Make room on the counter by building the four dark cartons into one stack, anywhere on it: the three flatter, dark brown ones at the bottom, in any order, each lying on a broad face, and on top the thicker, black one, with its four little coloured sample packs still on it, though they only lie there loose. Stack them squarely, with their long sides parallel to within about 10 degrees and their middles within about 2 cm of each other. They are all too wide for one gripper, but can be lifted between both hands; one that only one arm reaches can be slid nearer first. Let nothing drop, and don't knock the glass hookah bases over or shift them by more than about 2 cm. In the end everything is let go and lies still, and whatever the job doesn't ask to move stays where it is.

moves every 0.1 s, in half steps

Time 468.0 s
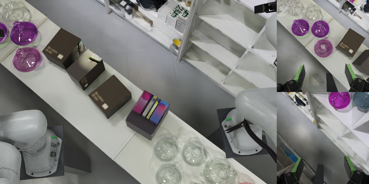C571 R625726407495587550599498513088e627684256 L360723381493585552599501511088e395685233

R482504500500500500468 L506506497500502498460
R462510500500500500468 L512512497500504496460
R415522499500500500469 L525526493497510492460
R371530498500502502485 L541536490497516486460
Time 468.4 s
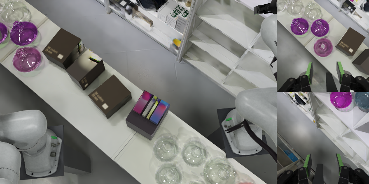C571 R620728407496587549599496514056e627684256 L360726381494586551599501510051e394685233

R335538497502500504500 L557544488496524482460
R319544497 L567548485498528480460
R319546497504486500500 L573550482498530478466
R323548499503474494500 L574548480498530478481
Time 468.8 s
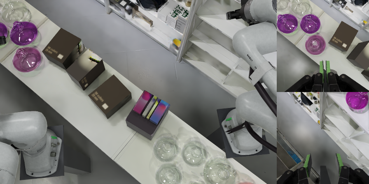C571 R596734406497586551598493518056e628682258 L367734380506588547600493500004e389686232

R329546502509456487500 L574546478498530478493
R333546502510442485500 L574544476498530478500
R335546501514432482500 L574544476498530478500
R339546499518426478500 L574542476498530478500
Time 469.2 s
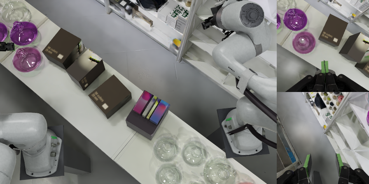C571 R572740406489583555589483543056e631676266 L374742378519589542598484489001e382686232

R343546498522424478500 L574542476496530480500
R347546498526422477500 L574542478496530480500
R349548500528420479500 L574542478494530481500
R349548500528420481500 L572544480494530479500
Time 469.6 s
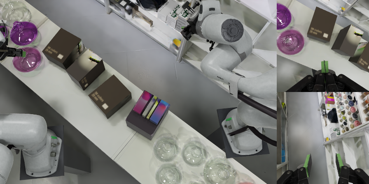C571 R549745405475576560563466569056e630668277 L383750375531588536594476477001e376686232

R347550498529420485500 L571546482492530479500
R345552498529420487500 L569548485490530479500
R343552498529420491500 L567550485490528481500
R341550501529420493500 L565550487488528481500
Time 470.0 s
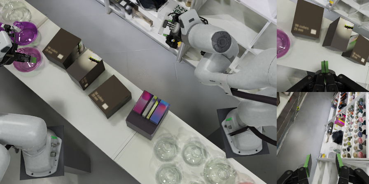C571 R528752403455568558530450581056e621661295 L391758371543586527588466467001e369684236

R342548507532422497500 L563552489488528483500
R340546513532422501500 L563552491488528483500
R338546513531422507500 L562552493490528483500
R336544511527420511500 L562554495490528485500
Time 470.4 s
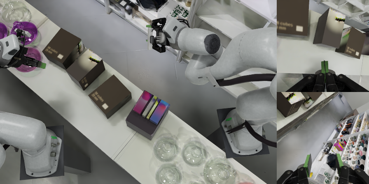C571 R507759402436560547496435576056e608659319 L399766369552584514581458459001e363679244

R336544511526420515500 L560554496488528485500e470438600
R334546511524420520500 L560556494488528485500e477438609
R336548511523420524500 L556556496487528487500
R336544511523420530500 L552556499487528487500
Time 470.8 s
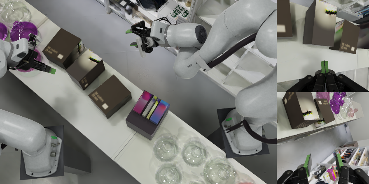C571 R486767401419553524469426559056e606670355 L408774365559581502571449451001e359672256

R339542515520424534500 L550554501487526489500
R341548517518426534500e561788753 L551556503487526489500
R343558517513440531500e548814708 L547556505491520493500
R341558521511452529500e537844663 L543558508493516495500
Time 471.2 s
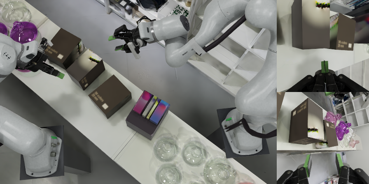C571 R466777399411545495457419539056e611699385 L415783363562578489563443447001e357665272

R366548528507472527500e509784606 L533550509498510496500
R390542528500486522500e480718556 L523538510500506498500
R428526520498496516500 L515522510
R457508509501498510500 L509508513
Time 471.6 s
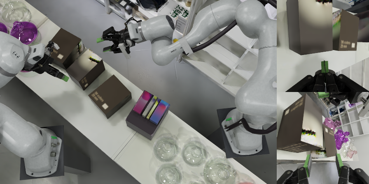C571 R453786402408537488461415535056e611729397 L418789363561578486561442447001e359662282

R474490503 L509498513
R486478501 L509496513
R490478501 L509496513
R494482501 L509496513
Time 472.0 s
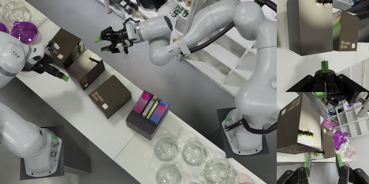C571 R451785402407535488463414534056e610732397 L418789363562577486561442446001e359662282

R496488500 L507498511
R498496498 L505500508
L502502504
hold
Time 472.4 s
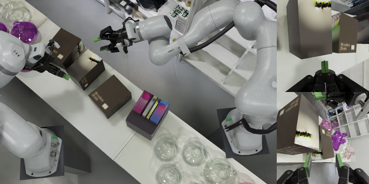C571 R450783402407535488463413533056e610732397 L419789364563577487560442446001e359662283

hold
hold
hold
hold
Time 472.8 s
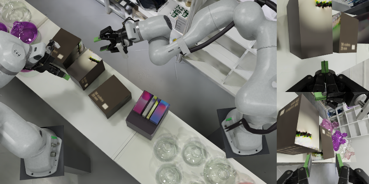C571 R450783402407535488463413533056e610732397 L419789365562577487560442446001e360662284

hold
hold
hold
hold
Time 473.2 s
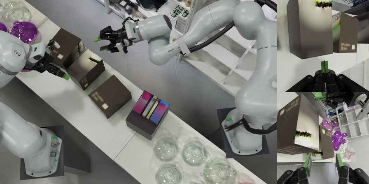C571 R450783402407535488463413533056e610731397 L419789365562577487560442446001e360662284

hold
hold
hold
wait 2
R492528501 L491526493
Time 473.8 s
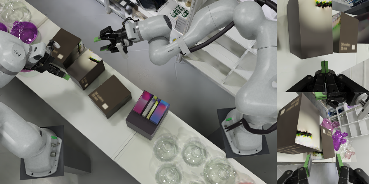C571 R450784402407536488462414533056e609731397 L419789365562577487560442446001e360662285

R482558502 L484554486
R478586502 L477580488
R472602503 L475598491
R472606503497500506500 L480600502496502504500
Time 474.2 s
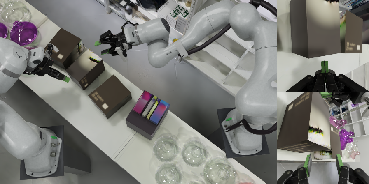C571 R450794402409540488459415532056e607735397 L417797364566575489559440446001e363661292

R476606501497502508500 L485596512495504509500
R480594498497502510500 L496580517495504511500
R481580496497502510500 L504568518497506510500
R479552492499502510500 L509546511497506508500
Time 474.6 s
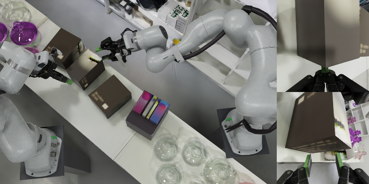C571 R448808401409539487459415533056e605746396 L418808366564576489561441446001e375659308

R479530490499502510500 L515526504496506504500
R479518488501500508500 L515514504
R480514486501500508500 L517506506
R480512486501500508500 L517504508
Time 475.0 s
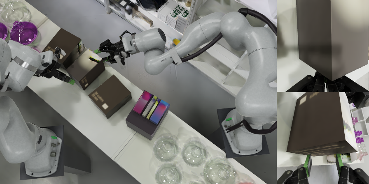C571 R446810400409539487459415534056e603749395 L419811367562577488561442446001e383659313

R482512486501500508500 L517504508
R484508480499500508500 L517498512
R485506469499498508500 L520490516500500498500
R483502452497496508500 L525476524502498496500
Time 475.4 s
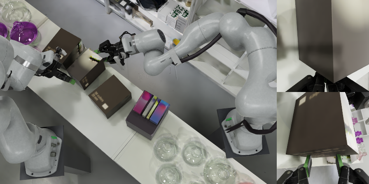C571 R446810399408538488460415533056e602749395 L420811368563577487561442446001e385660314

R479500434497492506500 L530466533505496493500
R478492422495490507500 L534452539505496491500
R474484408495488507500 L539438546507494489500
R474464410493488507500 L537420546507494489500
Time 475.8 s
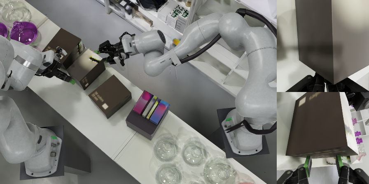C571 R446810399408537488461414533056e601749395 L420811368562577487561442445001e385660314

R474444410493488509500 L535402545507494489500
R475436412493488509500 L535394545509492487500
R475430412493488507500 L537388544510490483500
R476442410492488505500 L536400540510490483500e405500418
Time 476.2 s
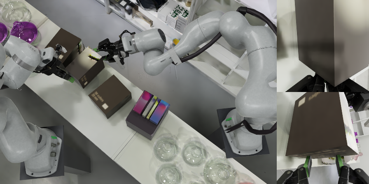C571 R445805400407536488463413532056e601746395 L420806368561578486561443446001e378659309

R476456406490488505500 L536414540510492483500e427502433
R476470404490488505500e486496497 L536428538511492487500
R476480404488488505500 L534436539509494489500
R476482404490488505500 L534440537507496489500
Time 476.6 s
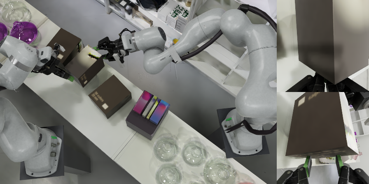C571 R445803400408536489462414533056e601742395 L420804369563577488561442446001e374659306

R476480404493486507500 L534438539507496489500
R474478406493486507500e485514496 L534438539507494489500
R474478406493486507500 L534438539507494489500
R476476406493486507500 L534436541509496491500
R476474408490486505500 L536432540509496493500
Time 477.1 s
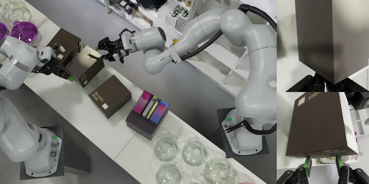C571 R445803400408536489462414533056e601742395 L420804368562577488561442446001e374659305

R479466412488486501500 L537424544514496497500
R483460415484486498500 L539414546516494498500
R487450417479486492500 L541404550522494502500
R493440418475488489500 L542394552526494503500
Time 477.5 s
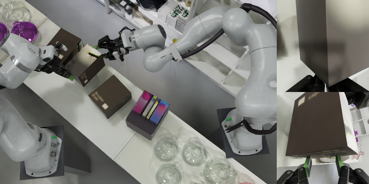C571 R446801401409539487459416536056e603740396 L421802370557581489564448443001e372659302

R497434418470488487500 L544388554529494507500
R499430416468488485500 L544384552531492509500
R501428415468488483500 L543386550533492509500
R503426413468490483500 L541386548535494510500
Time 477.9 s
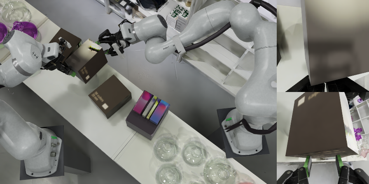C571 R449795403413546484452424544056e608733397 L424795372550587496567458439001e368659292

R503426411468490485500 L541388546535494510500
R502426409468490485500 L539390544535494512500
R504426407466490485500 L539390542538494514500
R504426407466490485500 L539392542538494514500
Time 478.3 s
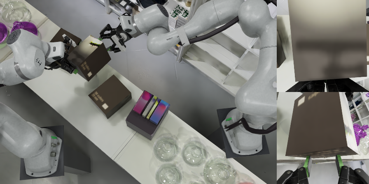C571 R454788403418553479445435552056e613726396 L428787372542591504570471435001e367660281

R506424405466492485500 L540390540540494514500
R506422405466492485500 L540390538540494516500e503528397
R508422403466492483500 L540392534540496516500e507530395
R510422400466492483500 L540392532542496516500
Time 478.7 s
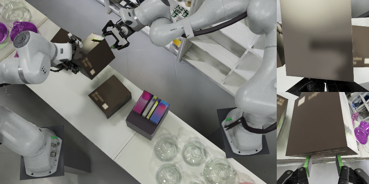C571 R459782402424559472438448559056e617720396 L433781371533594513571484432001e368662271

R509422396466494483500 L541392528542496516500
R511424392466494483500 L543394522542496516500
R510426386466494483500 L544394515542496516500
R512426384464494484500 L548396513542496516500
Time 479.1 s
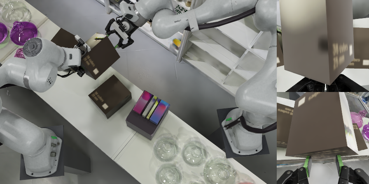C571 R465776398432564466433463565056e621713394 L438775368524594523571499430001e370666260

R509430380464496484500 L549398509544498517500
R509432378464496484500e505472489 L551400505544498517500
R505436377464496484500 L550404501546498515500
R503438375464496484500 L552408499546498515500
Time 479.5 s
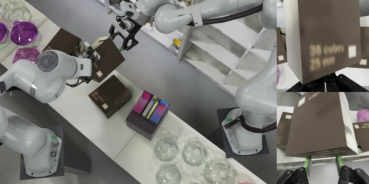C571 R471773391440568458430481569056e624708392 L443770362513594533569515430001e370672250

R503444373464496484500 L552414495546500515500
R502448371464498484500 L555418490548500515500
R498456369464498484500 L557426486548502513500
R496460368464498484500 L557430484548502513500
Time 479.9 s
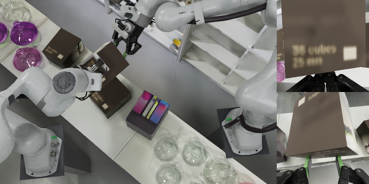C571 R477772382448569450430499571056e625704390 L447769355503590544566532431001e370677242

R488466371462498484500 L557438484548504513500
R482470371462498486500 L555442484548504513500
R473474378462498486500 L551452487547504511500
R464476383464500486500 L547460489545504511500
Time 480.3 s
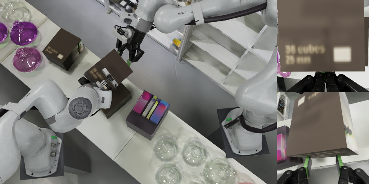C571 R481775373457569441431517570056e624703390 L452772346494584554560546435001e369682238

R454482390464500486500e447522510 L542470494545504511500
R447484395464502486500 L538476496545504511500e523548451
R441486402464502486500 L536482502545506511500e529548451
R434486408465502488500 L535486506545506511500
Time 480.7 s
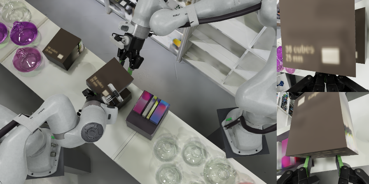C571 R483780365465566434435534568056e620704390 L452778338487576564553560440001e370685234

R431488417466502487500 L532486515543506511500
R428492423467504489500 L532486521543504510500
R428490429467504491500 L531480527539504508500
R429488435467506493500 L531476531535504506500
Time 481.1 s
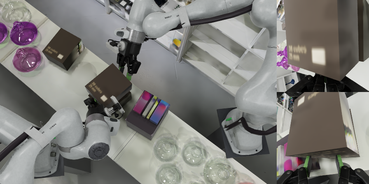C571 R482786360472565429440546565056e613705390 L451784334482567572547570447001e372689231

R431482439470506499500 L534468535530504503500
R432476443472506503500 L532464539528504501500
R432468449475506507500 L536458540524504497500
R432462451477504508500 L537454542522504496500
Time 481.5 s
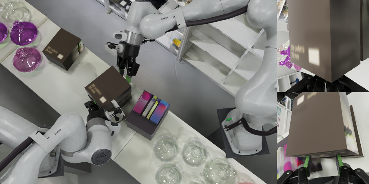C571 R482788358475564427442551564056e611706390 L450786333480563575545574449001e373690229

R433460453477504510500 L539450542522504496500
R433460453479504510500 L539450544522504496500
R433460453479506510500 L539450544522504496500
R433460453479506510500 L537450544521504494500
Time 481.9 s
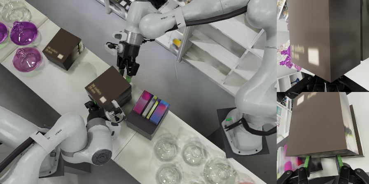C571 R482788359475564427442551564056e610706391 L451786333480563575544574450001e374690229

R433460453479506510500 L537450544519504494500
R433460453479506512500 L537450544519504494500
R431464455479504510500 L535456545519504494500
R431468457479504510500 L533462545517504494500
R432480463477504508500 L527474545515504492500
R432490467477504508500 L523486546515502492500
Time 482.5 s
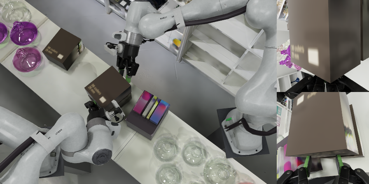C571 R482789359476563427443552564056e610707391 L450787333479563575545574450001e375690229

R434498467479504508500 L523492546513502493500
R436502469479504508500 L521496544513502493500
R440502468481504508500 L523496542513504493500
R443500470483504510500 L522496540513504493500
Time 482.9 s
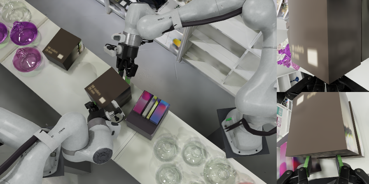C571 R481793359477562425444554563056e608709391 L449790334478564574545574449001e378689230

R445498472485504510500 L522492540513504493500
R447498471487504511500 L522490540513504493500
R449494477487502511500 L516488537511502493500
R454494483489502511500 L512488535512500495500
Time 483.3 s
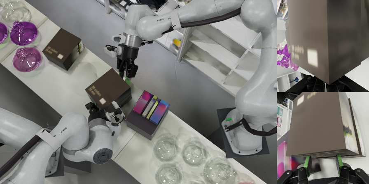C571 R481795359477562425445555562056e607710392 L450793333479564574545573449001e380688230

R463494494491502509500 L499490530510498497500
R472494505493502509500 L491494527510496499500
R484492518493502509500 L478490518508496499500
R497490528495502509500 L465488508506496499500
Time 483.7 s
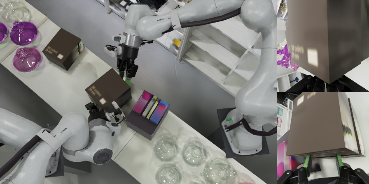C571 R482795359477562425445555563056e608710392 L449793333479564574545574449001e379688231

R504472542495510507500 L456456507498498498500
R512456553494516505500 L448424503490500499500
R500436560494528501514e550482499 L442384522472502505540
R488422562494536497514e545468491 L440354545461506512540
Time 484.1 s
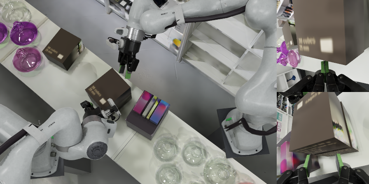C571 R482790366470560426450556566062e611709392 L445785331478573565544566440008e369684235

R466426560497542492514 L433348586456510517540
R450436560499544490500 L422352615456514521540
R433452555501544490500 L408382636465526510540e495510492
R423462556499544490500 L401410649472538499531
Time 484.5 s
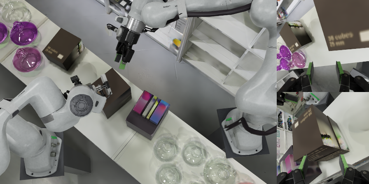C571 R475781374458561433468559574070e613704390 L438767345481587545533548419059e362682240

R414472559497544490500 L395442652478548482518
R406480564495546490500 L393468648485556469505
R400490567495546490500 L392494638486558459500
R398496567493546491500 L397512628485558455500
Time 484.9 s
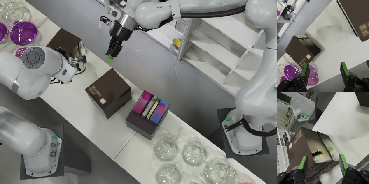C571 R462778381447562442488562577070e606703388 L426761367510594534515532406071e359679245

R398500565493546491500 L401528625479556456500
R398504565493546491500e424508482 L403542631474556461500
R398508563491546493500 L402558643465554474500
R398512563491544493500 L408566657458554482500e521390795
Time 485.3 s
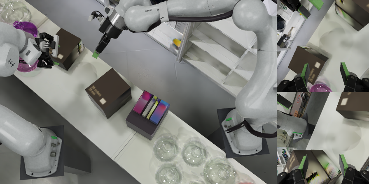C571 R448778388437562453507565576070e596703385 L412765382543589516493521403071e352672264

R400518561491544493500 L409578664452554501500
R402526561489546493500 L414584658453552515500
R428524546491534495500 L433562628468540523500
R430534544490532497500 L438556603475532529500
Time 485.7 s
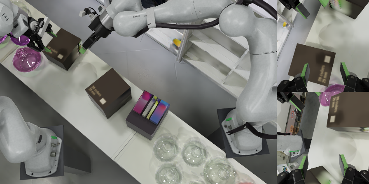C571 R435780393431563465524566571070e586705382 L403775402547587488471503404071e365661303

R453530533490522499500 L449544584481530526500
R442540540488528499500 L434550583476534523500
R455540533490522499500 L431552572478530522500
R445556534490522499500 L420580579476530525500
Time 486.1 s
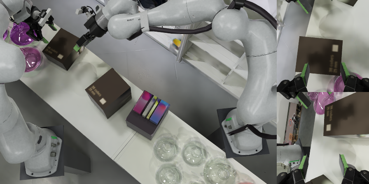C571 R430781397429564471533567567070e580707379 L398780414538589476457495410071e398665325

R437574533488522499500 L418604583472528521500e600634685
R443578530488518501500 L427600568477520514500e546618654
R450580525490512501500 L437584553481510508500
R466568520490508503500 L455546529488504503500
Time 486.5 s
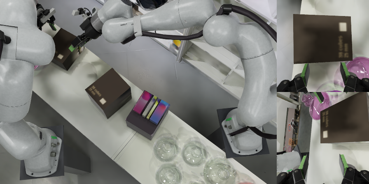C571 R423786399427564475537567564070e575711377 L390796424528590465448484416071e409680345

R478556518492506503500 L471512511492500501500
R488544517492504501500 L482490502494500499500
R492540515494504501500 L487482495494498499500
R493538511494502501500 L485484492494498499500
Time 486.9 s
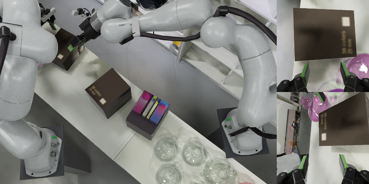C571 R422787400426563475537568563070e573714377 L390797426527589464447483417071e410684349

R493540509494502501500 L483488490494496499500
R495540507 L481492490
R496534502 L485494492
R496524498 L491496495
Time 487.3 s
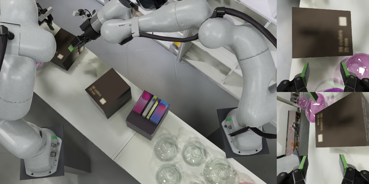C571 R421791402426562475539570560070e572717378 L387796425529588463449482416071e409684349

R498510496 L500498496
hold
R502494498
R504494500
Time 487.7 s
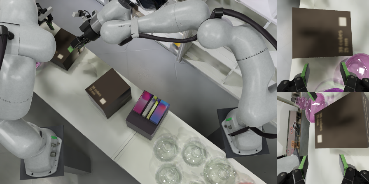C571 R420792401426562474538570560070e572719378 L388796425529588463448482416071e408684349

R506498499 L498498496
R508500499
R508500499
R506500499
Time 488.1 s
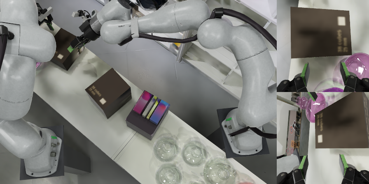C571 R420792401426562474537570561070e572719378 L387796425528588462448481417071e408684349

R506500499
R506500499
R506500499
R506500499
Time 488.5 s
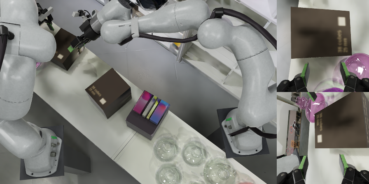C571 R421792402426562474538570561070e572719378 L387796425528588462448480417071e409684349

R504500498
R504500496
R504498496
R504498498
R504498498
hold
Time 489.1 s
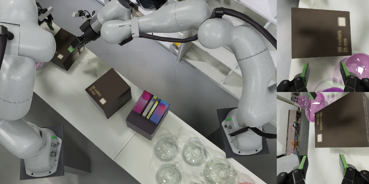C571 R421792401426562474538570561070e572719378 L388796425528588462448481417071e408683349

hold
hold
hold
hold
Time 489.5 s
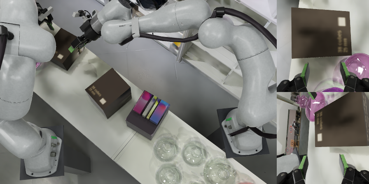C571 R422792401426562474538570561070e572719379 L388796425528588462448481417071e408684349

hold
R494528503 L492528503
R490556505 L487554509
R483584510 L489578509
R473604513 L491596509e490536537
R465606516 L501598508e490534535
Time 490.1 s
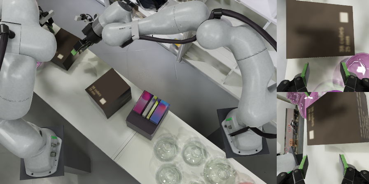C571 R423801401428564473540570560070e571722379 L387803424527588462449479417071e408685351

R462600520503500506500 L509590505
R462578520505500508500 L512566501
R466558522505500508500 L516548498
R468540519505500506500 L520532498
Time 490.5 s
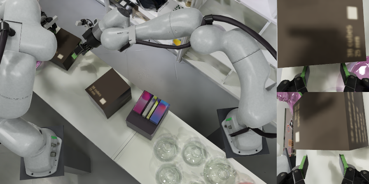C571 R421811402428564473540570559070e568731378 L388811423526588461448479417071e408687353

R470530519505500506500 L522526496e492496499
R470526519505498506500 L522518496e489490495
R470528517 L525512491
R470526517 L527504487501498494500
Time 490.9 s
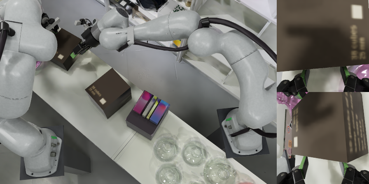C571 R419812403427563473539570560070e566733377 L390813423525589462448480417071e408687353

R472526519 L527500485499498494500
R474518521505502506500 L534500482497498492500
R474512523507506507500 L540500478495498490500
R475504527509508509500 L551500472493498487500e479486494
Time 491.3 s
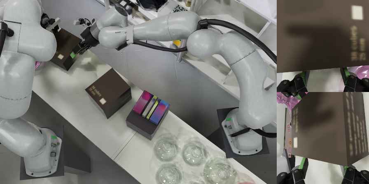C571 R418812403428563472539570560070e566735376 L390813422525589463448480417071e407686352

R473494533509510511500 L563500467490498483500e477486494
R472482537509512513500 L570492462488498481500
R470470541512514515500 L578486458486498479500
R470452541510514515500 L578468460488498481500
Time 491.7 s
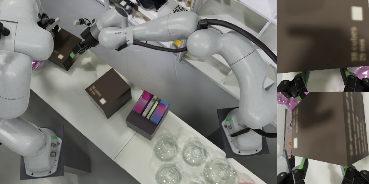C571 R418812403427563474539570560070e566734376 L390813422527589462448480417071e405685352

R470434541510512515500 L578450460488498481500
R470424543509512513500 L578440460488498481500
R472420541507510513500 L580436459486496481500
R472432537505512514500 L580450455486496479500e477466472
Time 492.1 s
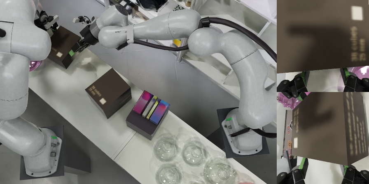C571 R418807404426563475538569561070e566732376 L390808423526589464448481417071e404683351

R472446535505512512500 L581464451484498480500e482474478
R471458533503512512500 L581476451484498480500
R471464533503512512500 L581482451484498480500
R469466533503512512500 L582484453484498482500
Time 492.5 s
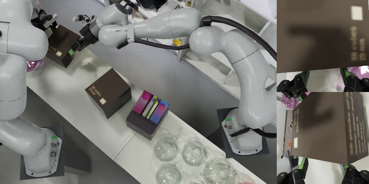C571 R418806404426563475538569561070e567730377 L390806423527589463448481417071e403682350

R470466535503512512500 L582484453486498481500
R470464535503512512500 L582482453486498481500
R470464535503512512500 L582482453486498481500
R472458535503512512500 L582474455486500481500
R472450535503514512500 L584468457486500481500
R478430535503514512500 L586446459486502481500
R483414534503516512500 L591426462484502482500
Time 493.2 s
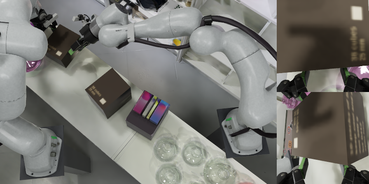C571 R418804404426563475538569561070e568728377 L390804423527589463448481417071e402681349

R493390533503518514500 L598402461484504482500
R501372532503520514500 L604384461484506482500
R511366525503520512500 L614376452486508483500
R518364520501520512500 L619376443486508483500
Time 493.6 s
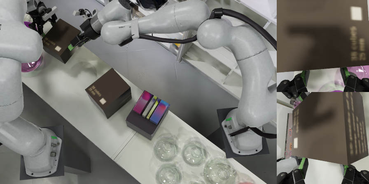C571 R421791404425562478539569560070e573718378 L394791424526589462445481418071e400676344

R523370512501520512500 L623382431484510484500
R525374507499520512500 L627390422484508484500
R528384501499520512500 L627400412484508484500e478452428
R530390499499520512500 L627408406484508486500
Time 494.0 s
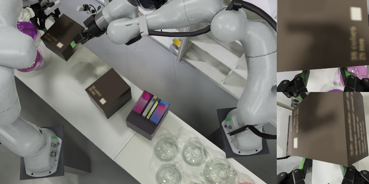C571 R428778400424562481541569559070e581704378 L402777420524589461442481421071e398670336

R533396492499520512500 L630414396484508486500
R535400488499520512500 L629418390484508486500
R537404486499520512500 L631424386484510486500
R539406486499522512500 L632426381486510485500
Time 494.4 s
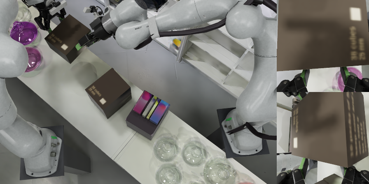C571 R437769391423561482543570557070e589693376 L411768413523588459439480423071e396665328

R541408486499522512500 L632430377487510487500
R543408485499522512500 L629434374487508487500
R544410483499522510500 L629438370487508487500
R546410483499524510500 L627440368487508487500
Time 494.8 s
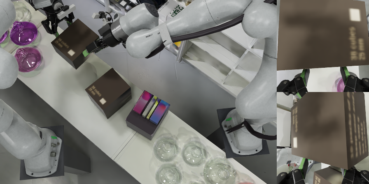C571 R447764380422561484544571555070e598684372 L422762403521588457436480426071e392662319

R544414483501524510500 L625446366487508489500
R545414485501526512500 L621450367487510489500
R541418490503526512500 L619456369487508491500
R538422494503526510500 L615460369489508491500
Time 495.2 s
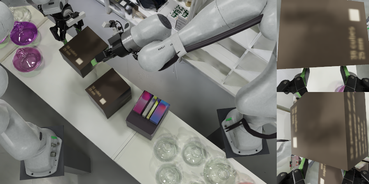C571 R457760367422561486546571553070e606676366 L434757391520587455433479429071e388659312

R534426500503526510500 L609466372489508493500
R531428505503526510500 L605468374489508493500
R527430507505528510500 L601474375491508493500
R525434509505528510500 L599476375491506493500
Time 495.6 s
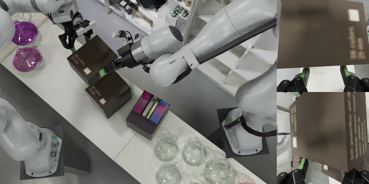C571 R466758355422561488547572551070e612671360 L443756380517587454430478432071e385658306

R521440510507530509500 L597482371491506493500
R517444508507530509500 L595486369491506491500
R509452509507530511500 L587494370489506491500
R501458512507528511500 L581500373489504491500
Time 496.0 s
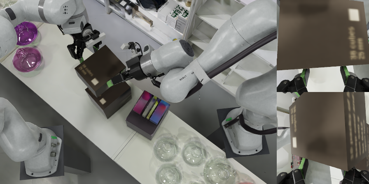C571 R474759343421561491550571550070e614667355 L452757369514588455428478434071e383658302

R488462523507528511500 L572504382487504491500
R477462533507526511500 L565504393487502489500
R465456546507524511500 L557500408487500487500
R458450557505524512500 L550494418487500487500
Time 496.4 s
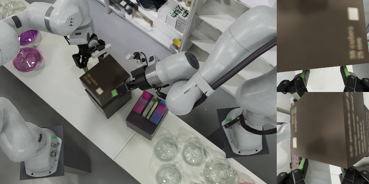C571 R478763336422562492551571549070e613666352 L455761361512588455427477435071e382657300

R453444567505524514500 L545486431487498487500
R449440574505524514500 L544478439487498487500
R450438578507522513500 L546476443486498485500
R452438579507522513500 L546474445486498485500
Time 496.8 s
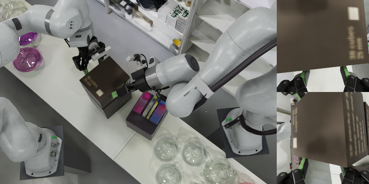C571 R478763335422562493551571549070e612666352 L455762360512588455427477435071e381657299

R452438579505522514500 L546474445486500485500e498500482
R452438579505522514500 L546474445486500485500e498500482
R452438579505522514500 L546474445486500485500
R452438579505522514500 L546474445486500485500
R452438579505522514500 L546474445486500485500
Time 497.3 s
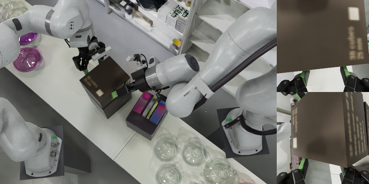C571 R478763335422562493551571549070e612666351 L455762360512589455428477435071e382657299

R452438579505522514500 L546474445486500485500
R452438579505522514500 L546474445486500485500
R450438576505522514500 L547480449486498485500
R445438572505520514500 L545484453486498485500
R442442564503520512500 L546496459489496487500
R438444557501518512500 L547506465491496487500
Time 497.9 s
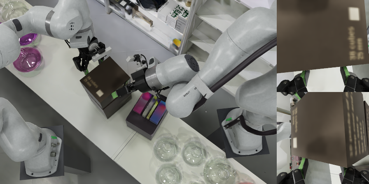C571 R478764334422562492552570549070e611666352 L455763360512589456428477435071e382657299

R437448555501518512500 L545512467491496487500
R439450553501516512500 L543514471491496489500
R441452552501516512500 L543514471489496489500
R443454552501516512500 L541512473489498489500
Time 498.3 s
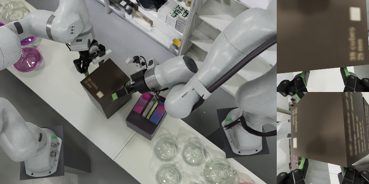C571 R478767334423564492553570548070e609667352 L455767359512589457428478434071e382657299

R445454552501516512500 L542512475489498489500
R445454550501514512500 L542512477489498489500
R448454542499512512500 L537506484489498489500
R453458533499510510500 L533506490491498489500
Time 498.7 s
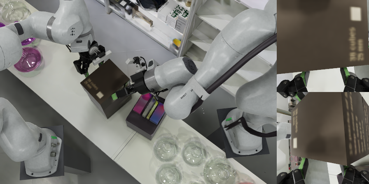C571 R477768334423563493553570548070e607667352 L455768359512590457429478433071e382657299

R458462519497508508500e489500495 L526504501493498491500
R464464506495506509500 L517502512493498491500
R477458492497504506500 L508492523495496490500
R492452481497504506500 L498482536497492488500
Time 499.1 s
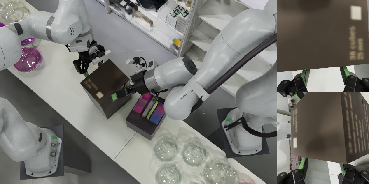C571 R478768333423563493554571546070e608667352 L454768360513590457429478433071e381657298

R521440486499496508500 L500440534500474484500
R546434495501490506500 L505398528504458479500
R558444512503472508510 L524354499511438475510
R559450522503454512510 L537324472515426470510
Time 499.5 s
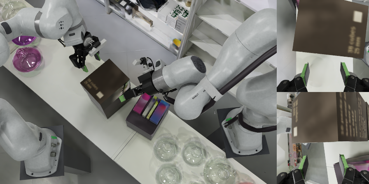C571 R487767332425566489552568552075e619666351 L454757365525590465443484420076e375659291

R550452521502436518509 L555328432521418472510
R544442513495424525500 L566344403525416471500
R537436508491418529500 L580388377528414475500
R535436508489418531500 L588426364528414479500
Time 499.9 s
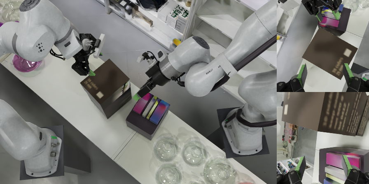C571 R499771334435567465532566568080e637674363 L464734351543590491479501402081e358667267

R530438513487418534500 L590474360528414483500
R524442520489420533500 L590508364529414487500
R523450528491422531500 L587542372529414491500
R521458532491422531500 L586564380527414493500
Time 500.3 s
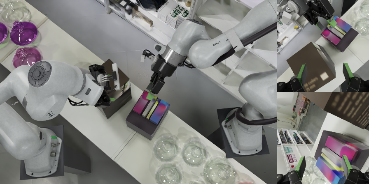C571 R510771334451561437498571570080e650689374 L478735328543587525522517404081e352683244

R522468536491424529500e494598575 L583586393528416497500
R518474536491422527500 L582600399526418501500
R516480535489422527500 L579616409524418503500
R514486533487422526500 L579628413521420508500
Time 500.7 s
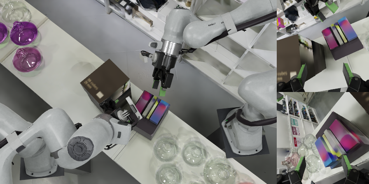C571 R520773337477556421468573561080e649698381 L487751312524580555559533426081e363696229

R512494533486426524500 L567642427513428511500
R514504535486430524500 L558650438509438511500
R504506534486448522500 L546626455503458508500
R497506530488464519500 L536602462496476504500
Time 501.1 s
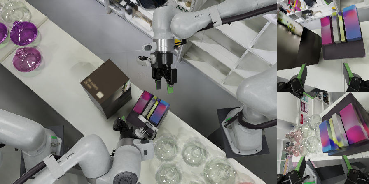C571 R527777339503553415448573544080e640704388 L492772306501574567576543451081e381705220

R485496526490480517500 L527560469492490501500
R478488520490490517500 L521530470490496499500
R474482519492494515500 L519512468488498497500
R472480517492496515500 L519508468488500497500
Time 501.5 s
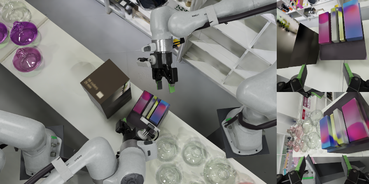C571 R529778340507552415446574540080e638706389 L493777306498573568577544454081e385708219

R470480517492496515500 L521508468488500497500
R470480517492498515500 L521508468488500497500
R471480515493498513500 L517506472490500499500
R477484508493500509500 L514502484
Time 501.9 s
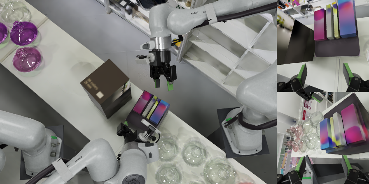C571 R526777342505550414442572538080e637708390 L495778302499576565578541453081e385708219

R486490503496500504500 L508500495
R494496501 L504498504
L501500506
R504502500
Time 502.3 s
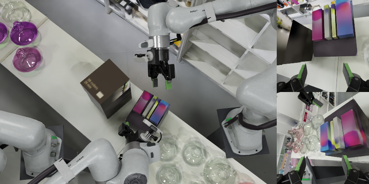C571 R524775342504548413440571536080e636710391 L496778302499577564578541452081e387709218

R506502499
R504502500
R504502500
R504502500
R504502500
R504502500
R504502500
R504502500
R504502500
R504502500
R504502500
hold
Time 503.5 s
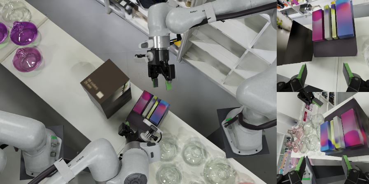C571 R525776342505549413440571537080e636710391 L496778303499577564578541452081e387709218

hold
hold
hold
hold
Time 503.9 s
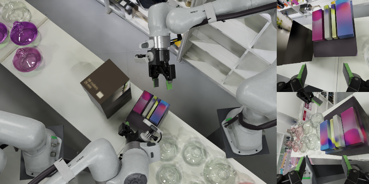C571 R525776342505550414441571538080e636709391 L496778302499577564578541452081e387709218

hold
R496498498
R496498498
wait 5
R498526498 L500524498
R496554496 L498548498
R494580497 L498572500
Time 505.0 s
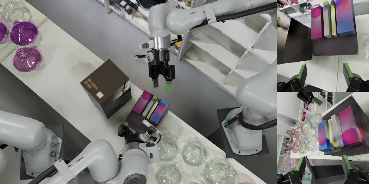C571 R525779342504550413442572539080e636709391 L494782302498577563577541452081e386709218

R492596497 L503584506
R489604495498494504500 L509588509
R485606496497494506500 L517590510504498496500
R481608496497494506500e452550523 L525592511504498496500
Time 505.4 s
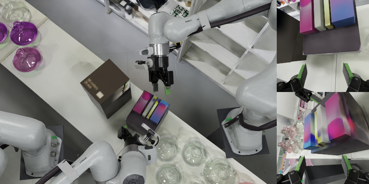C571 R525793342504551414444572540080e632712393 L493795302498577563576542451081e389712217

R479610496495494507500e450558523 L531592511504498496500
R479602496495494507500 L533584511504498496500
R481594496497494506500 L535576508502498496500
R481568490495494507500 L535554506501498494500
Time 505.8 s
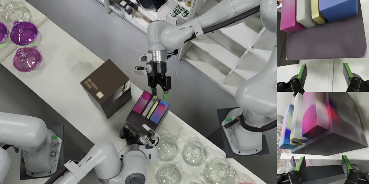C571 R524806341504551414444572540080e627715394 L494807305498577564576543451081e394717216

R482548486495494507500 L535536506499498494500
R484530482495494507500 L535522506e537506504
R484524480497494506500 L535516504
R484520478497494506500 L535514504
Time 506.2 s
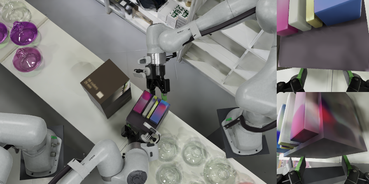C571 R522809339504550414443572539080e626718395 L496809307498576565577542452081e398718216

R485518473497494506500 L535512504
R487514471495494507500 L533506509502500496500
R486510467493496507500 L532500515503500494500
R481504456491496507500 L533490527507502493500
R478498444487496507500e485534508 L536482540511502491500
R473488436485496508500 L539470550513502491500
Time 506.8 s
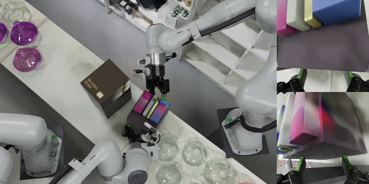C571 R522809339504550414442572539080e625718395 L496810307498576565577542452081e398719216

R470478427483498508500 L543458562517502488500
R470458427483498508500 L545438564517504488500
R472440429481498508500 L547418565519504488500
R473430431481500506500 L547408567519504488500
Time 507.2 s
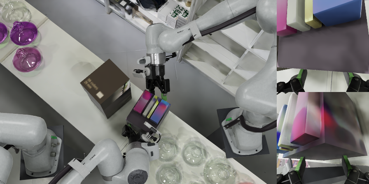C571 R522807339504550414441571538080e626718395 L497808308498577564577542452081e398718216

R473426431481500506500 L547402567519504488500
R470438427480500504500 L543416566519504492500
R470450425482502502500 L539428564521506494500
R468460423482502502500 L537440564521506494500
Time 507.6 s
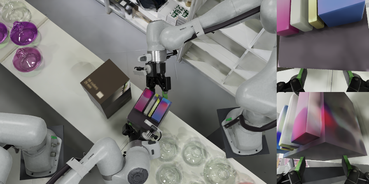C571 R522803340503550414439570538080e628717395 L498804308499577564579540453081e397717216

R468462423482502500500 L537444564521506494500
R468464425482502500500 L537444564521506494500
R468464425482502500500 L537444564521506494500
R468464425482502500500 L537444564521506494500
R468464425482502500500 L535444565521506494500
R474418422482504502500 L529400565520508496500
R478372422482506502500 L525356566520510496500
R477378420482506502500 L527362566520510496500
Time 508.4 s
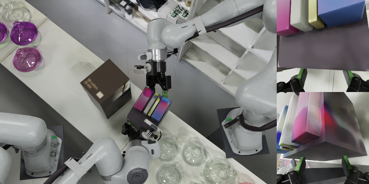C571 R522797339502549413439569538080e631715394 L497797308500577564578540452081e394716216

R479354420482508500500 L527340568518512496500
R479344420484508500500 L525332568516512496500
R475372420484506500500e506464485 L525360568516510496500
R476360422484506500500e508458481 L525348570514512497500
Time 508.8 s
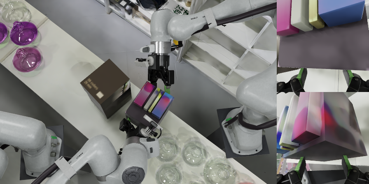C571 R523780338498549413441570540080e638709391 L497780308503577564577540449081e388713217

R474350422484506502500 L526338572514512499500
R472376425486504501500 L528364573514510499500
R472360427486506501500 L530348573512510499500
R472348429486506501500 L532338573512510499500
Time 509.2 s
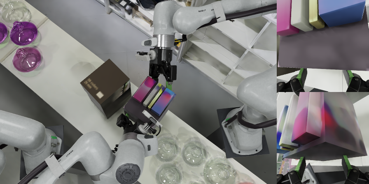C571 R523765337495549413442569542080e643703387 L496765308505578563574540446081e384709218

R472374429484504502500 L534362571512508499500
R471358435486506501500 L534348571512508499500
R467346439486508501500e500466482 L534338571510510499500
R466372441486506501500e493472487 L536364573512508499500
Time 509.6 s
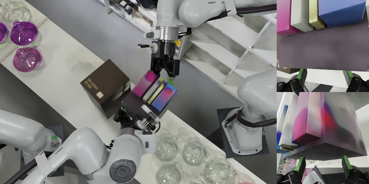C571 R524749336492549413444570544080e647700383 L495748308507579561571539442081e381706219

R447360455488508501500 L519356586510508499500
R426352470490508501500 L503354600510508499500
R429378471488506501500 L504378598510506499500
R413392479488504503500 L493394601510506497500
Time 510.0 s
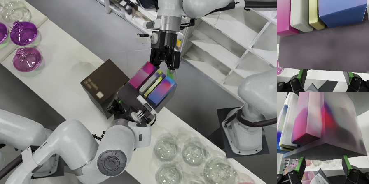C571 R521734338488549413446570547080e647697381 L491734310508580560568539438081e378703221

R404412484488504503500 L483412602510504497500
R389420492488504503500 L469420610510506497500
R394428487490504501500 L477430605512504497500
R386440490490504501500e399476511 L469440606514506497500
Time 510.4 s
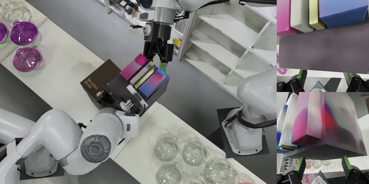C571 R514729342486548414447570548080e642696383 L482727316509582557566538435081e374701223

R379450493490504503500 L461450605514504497500
R367454498488506503500 L451454608516506496500
R378456491488506505500 L462456601517506494500
R372460491488506505500 L458460599519506494500
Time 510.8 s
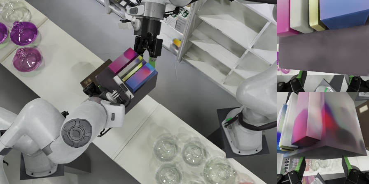C571 R504728347484548414449570549080e633695384 L472727321509584554564537432081e367701224

R367462494488508505500 L456464597519506494500
R363466496488508505500 L454468597521506494500
R371466494491508507500 L464468592521506494500
R378468489491506507500e399498497 L473470587521504494500e492502501
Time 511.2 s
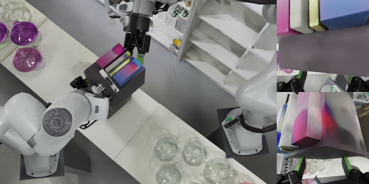C571 R494730351482548414450571550080e624696385 L461728327511584553562536431081e361705224

R388468486491506507500 L484470580522504496500
R396468483491504507500 L492470577522504496500
R403468480489504507500 L502468572522504496500
R409468475489504509500 L509464569521504494500
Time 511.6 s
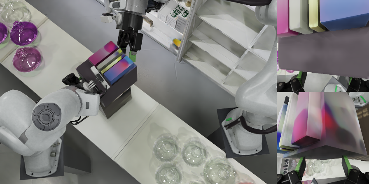C571 R488731354481549415452571551080e617696386 L454730330510584553562536430081e358708224

R415466473489502509500 L513462565521504494500
R416466471489502509500 L517462563521504494500
R418466470489502509500 L518460560521504494500
R418468468489502509500 L518462560521504494500
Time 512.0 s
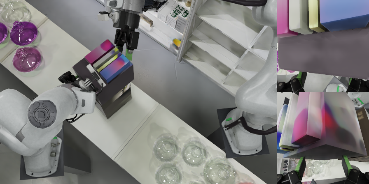C571 R485731356480549415452571552080e615696386 L451730332510584553562536430081e357709223

R420468468489500509500 L520462558521504494500
R426468466489500509500 L526460556521504494500
R430468463489500509500 L530458553521504494500
R435468461489500509500 L534458551522506496500
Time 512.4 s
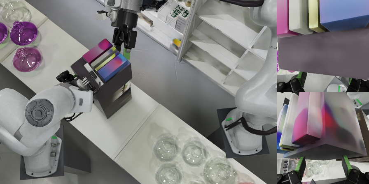C571 R483731357480549415452571552080e613697386 L450731333510584553562536431081e356710223

R437468460489500509500 L536458551522506496500
R437468460489500509500 L536458551522506496500
R437468460489500509500 L536458551522506496500
R437468458489500509500 L537458550522506496500
R439468458489500509500 L537458548522506496500
R439468458489500509500 L537458548520506496500
R439468458489500509500 L537458548520506496500
R439468458489500509500 L537458548520506496500
R439468458489500509500 L537458548520506496500
R437472460489500509500 L532462551522504496500
R436478463491500509500 L528466553522504496500
R432490469491498511500 L518478558522502498500
R429504475493498511500 L510488561524502497500
R429516477495498511500 L506498560522500500500
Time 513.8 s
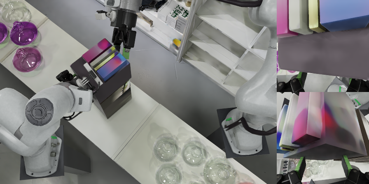C571 R482733358480549415453571552080e611697386 L449733334510584553562537431081e355711223

R433524477497498510500 L504504558522500500500
R439524472497496508500 L505504552522500500500
R445522470497496508500 L511502549522500500500
R448518469495496509500 L515496545520500498500e504490502
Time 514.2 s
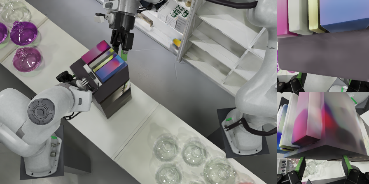C571 R480739359480551416453570554080e609698386 L446739336508584553561538430081e353712224

R452516469495496509500 L517494542520498498500e506486503
R454514469495496509500 L518492540520498496500
R456514468495496509500 L518492538518496496500
R461510472495496509500 L518488534518496496500
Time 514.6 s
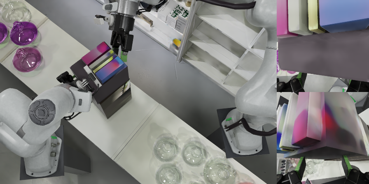C571 R480742360481551416453570554080e609698386 L446742337509584554560538430081e352712224

R465512476495496509500 L513490531516496498500
R474512487497496508500 L507492527514494501500
R486512497497496508500 L500494522512494501500
R499510512499496508500 L489494511512492503500
R513508525499496506500e504506504 L476492501510492503500
R535494543499496506500e520498502 L460482480510492503500e443544516
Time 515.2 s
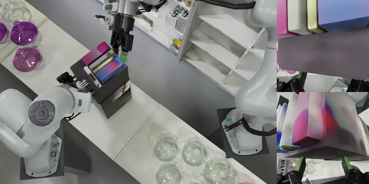C571 R480742360480551417453570554080e609698386 L445742336509584554560538430081e350713225

R557482560498498504500 L439472460508492503500e420566525
R571452567 L432448445506494499500
R579428566 L433426439506496497500
R564426552 L445422454506494497500e433540535
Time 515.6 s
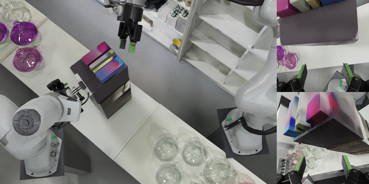C571 R489736368480551416452569554080e615697386 L439737326511585552559536428081e339721229

R546434535 L457426472508492499500e453510533
R524460520 L471448491508490501500
R511480511e497482488 L482468504506488503500
R505490508e493488491 L485480512507486505500
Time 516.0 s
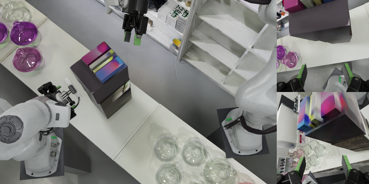C571 R493730371479552417452568555080e618694385 L436731322514584552559535427081e333725233

R505496510 L486482516507486507500
R505498512 L486482516507486507500
R505500512 L486482518507486507500
R503500512 L489484513505490508500
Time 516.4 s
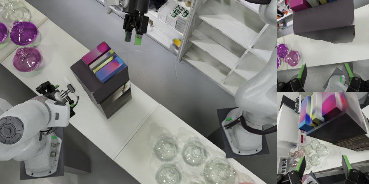C571 R494729371480551416452569554080e618693384 L434730323512583554561537430081e333725233

R499498510 L495490509503492506500
R496498504 L501496506500496504500
L502500504
L502500504
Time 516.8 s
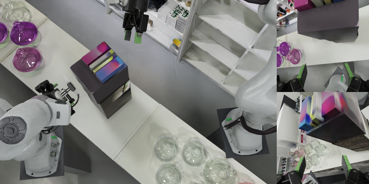C571 R493729372480550416451569553080e617693384 L434729324509583555562538432081e334722233

hold
hold
hold
hold
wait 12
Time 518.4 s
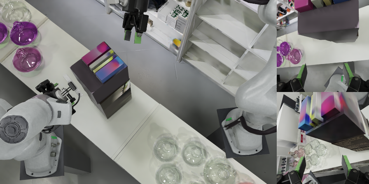C571 R493729372480551416451569553080e617693384 L434729324509583555562539432081e334721232

hold
hold
hold
hold
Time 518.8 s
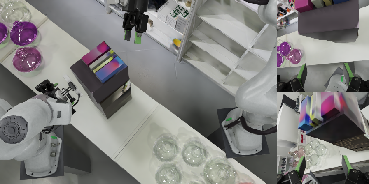C571 R493729372480551416451569553080e617693384 L434728324509583555562539432081e334721232

done
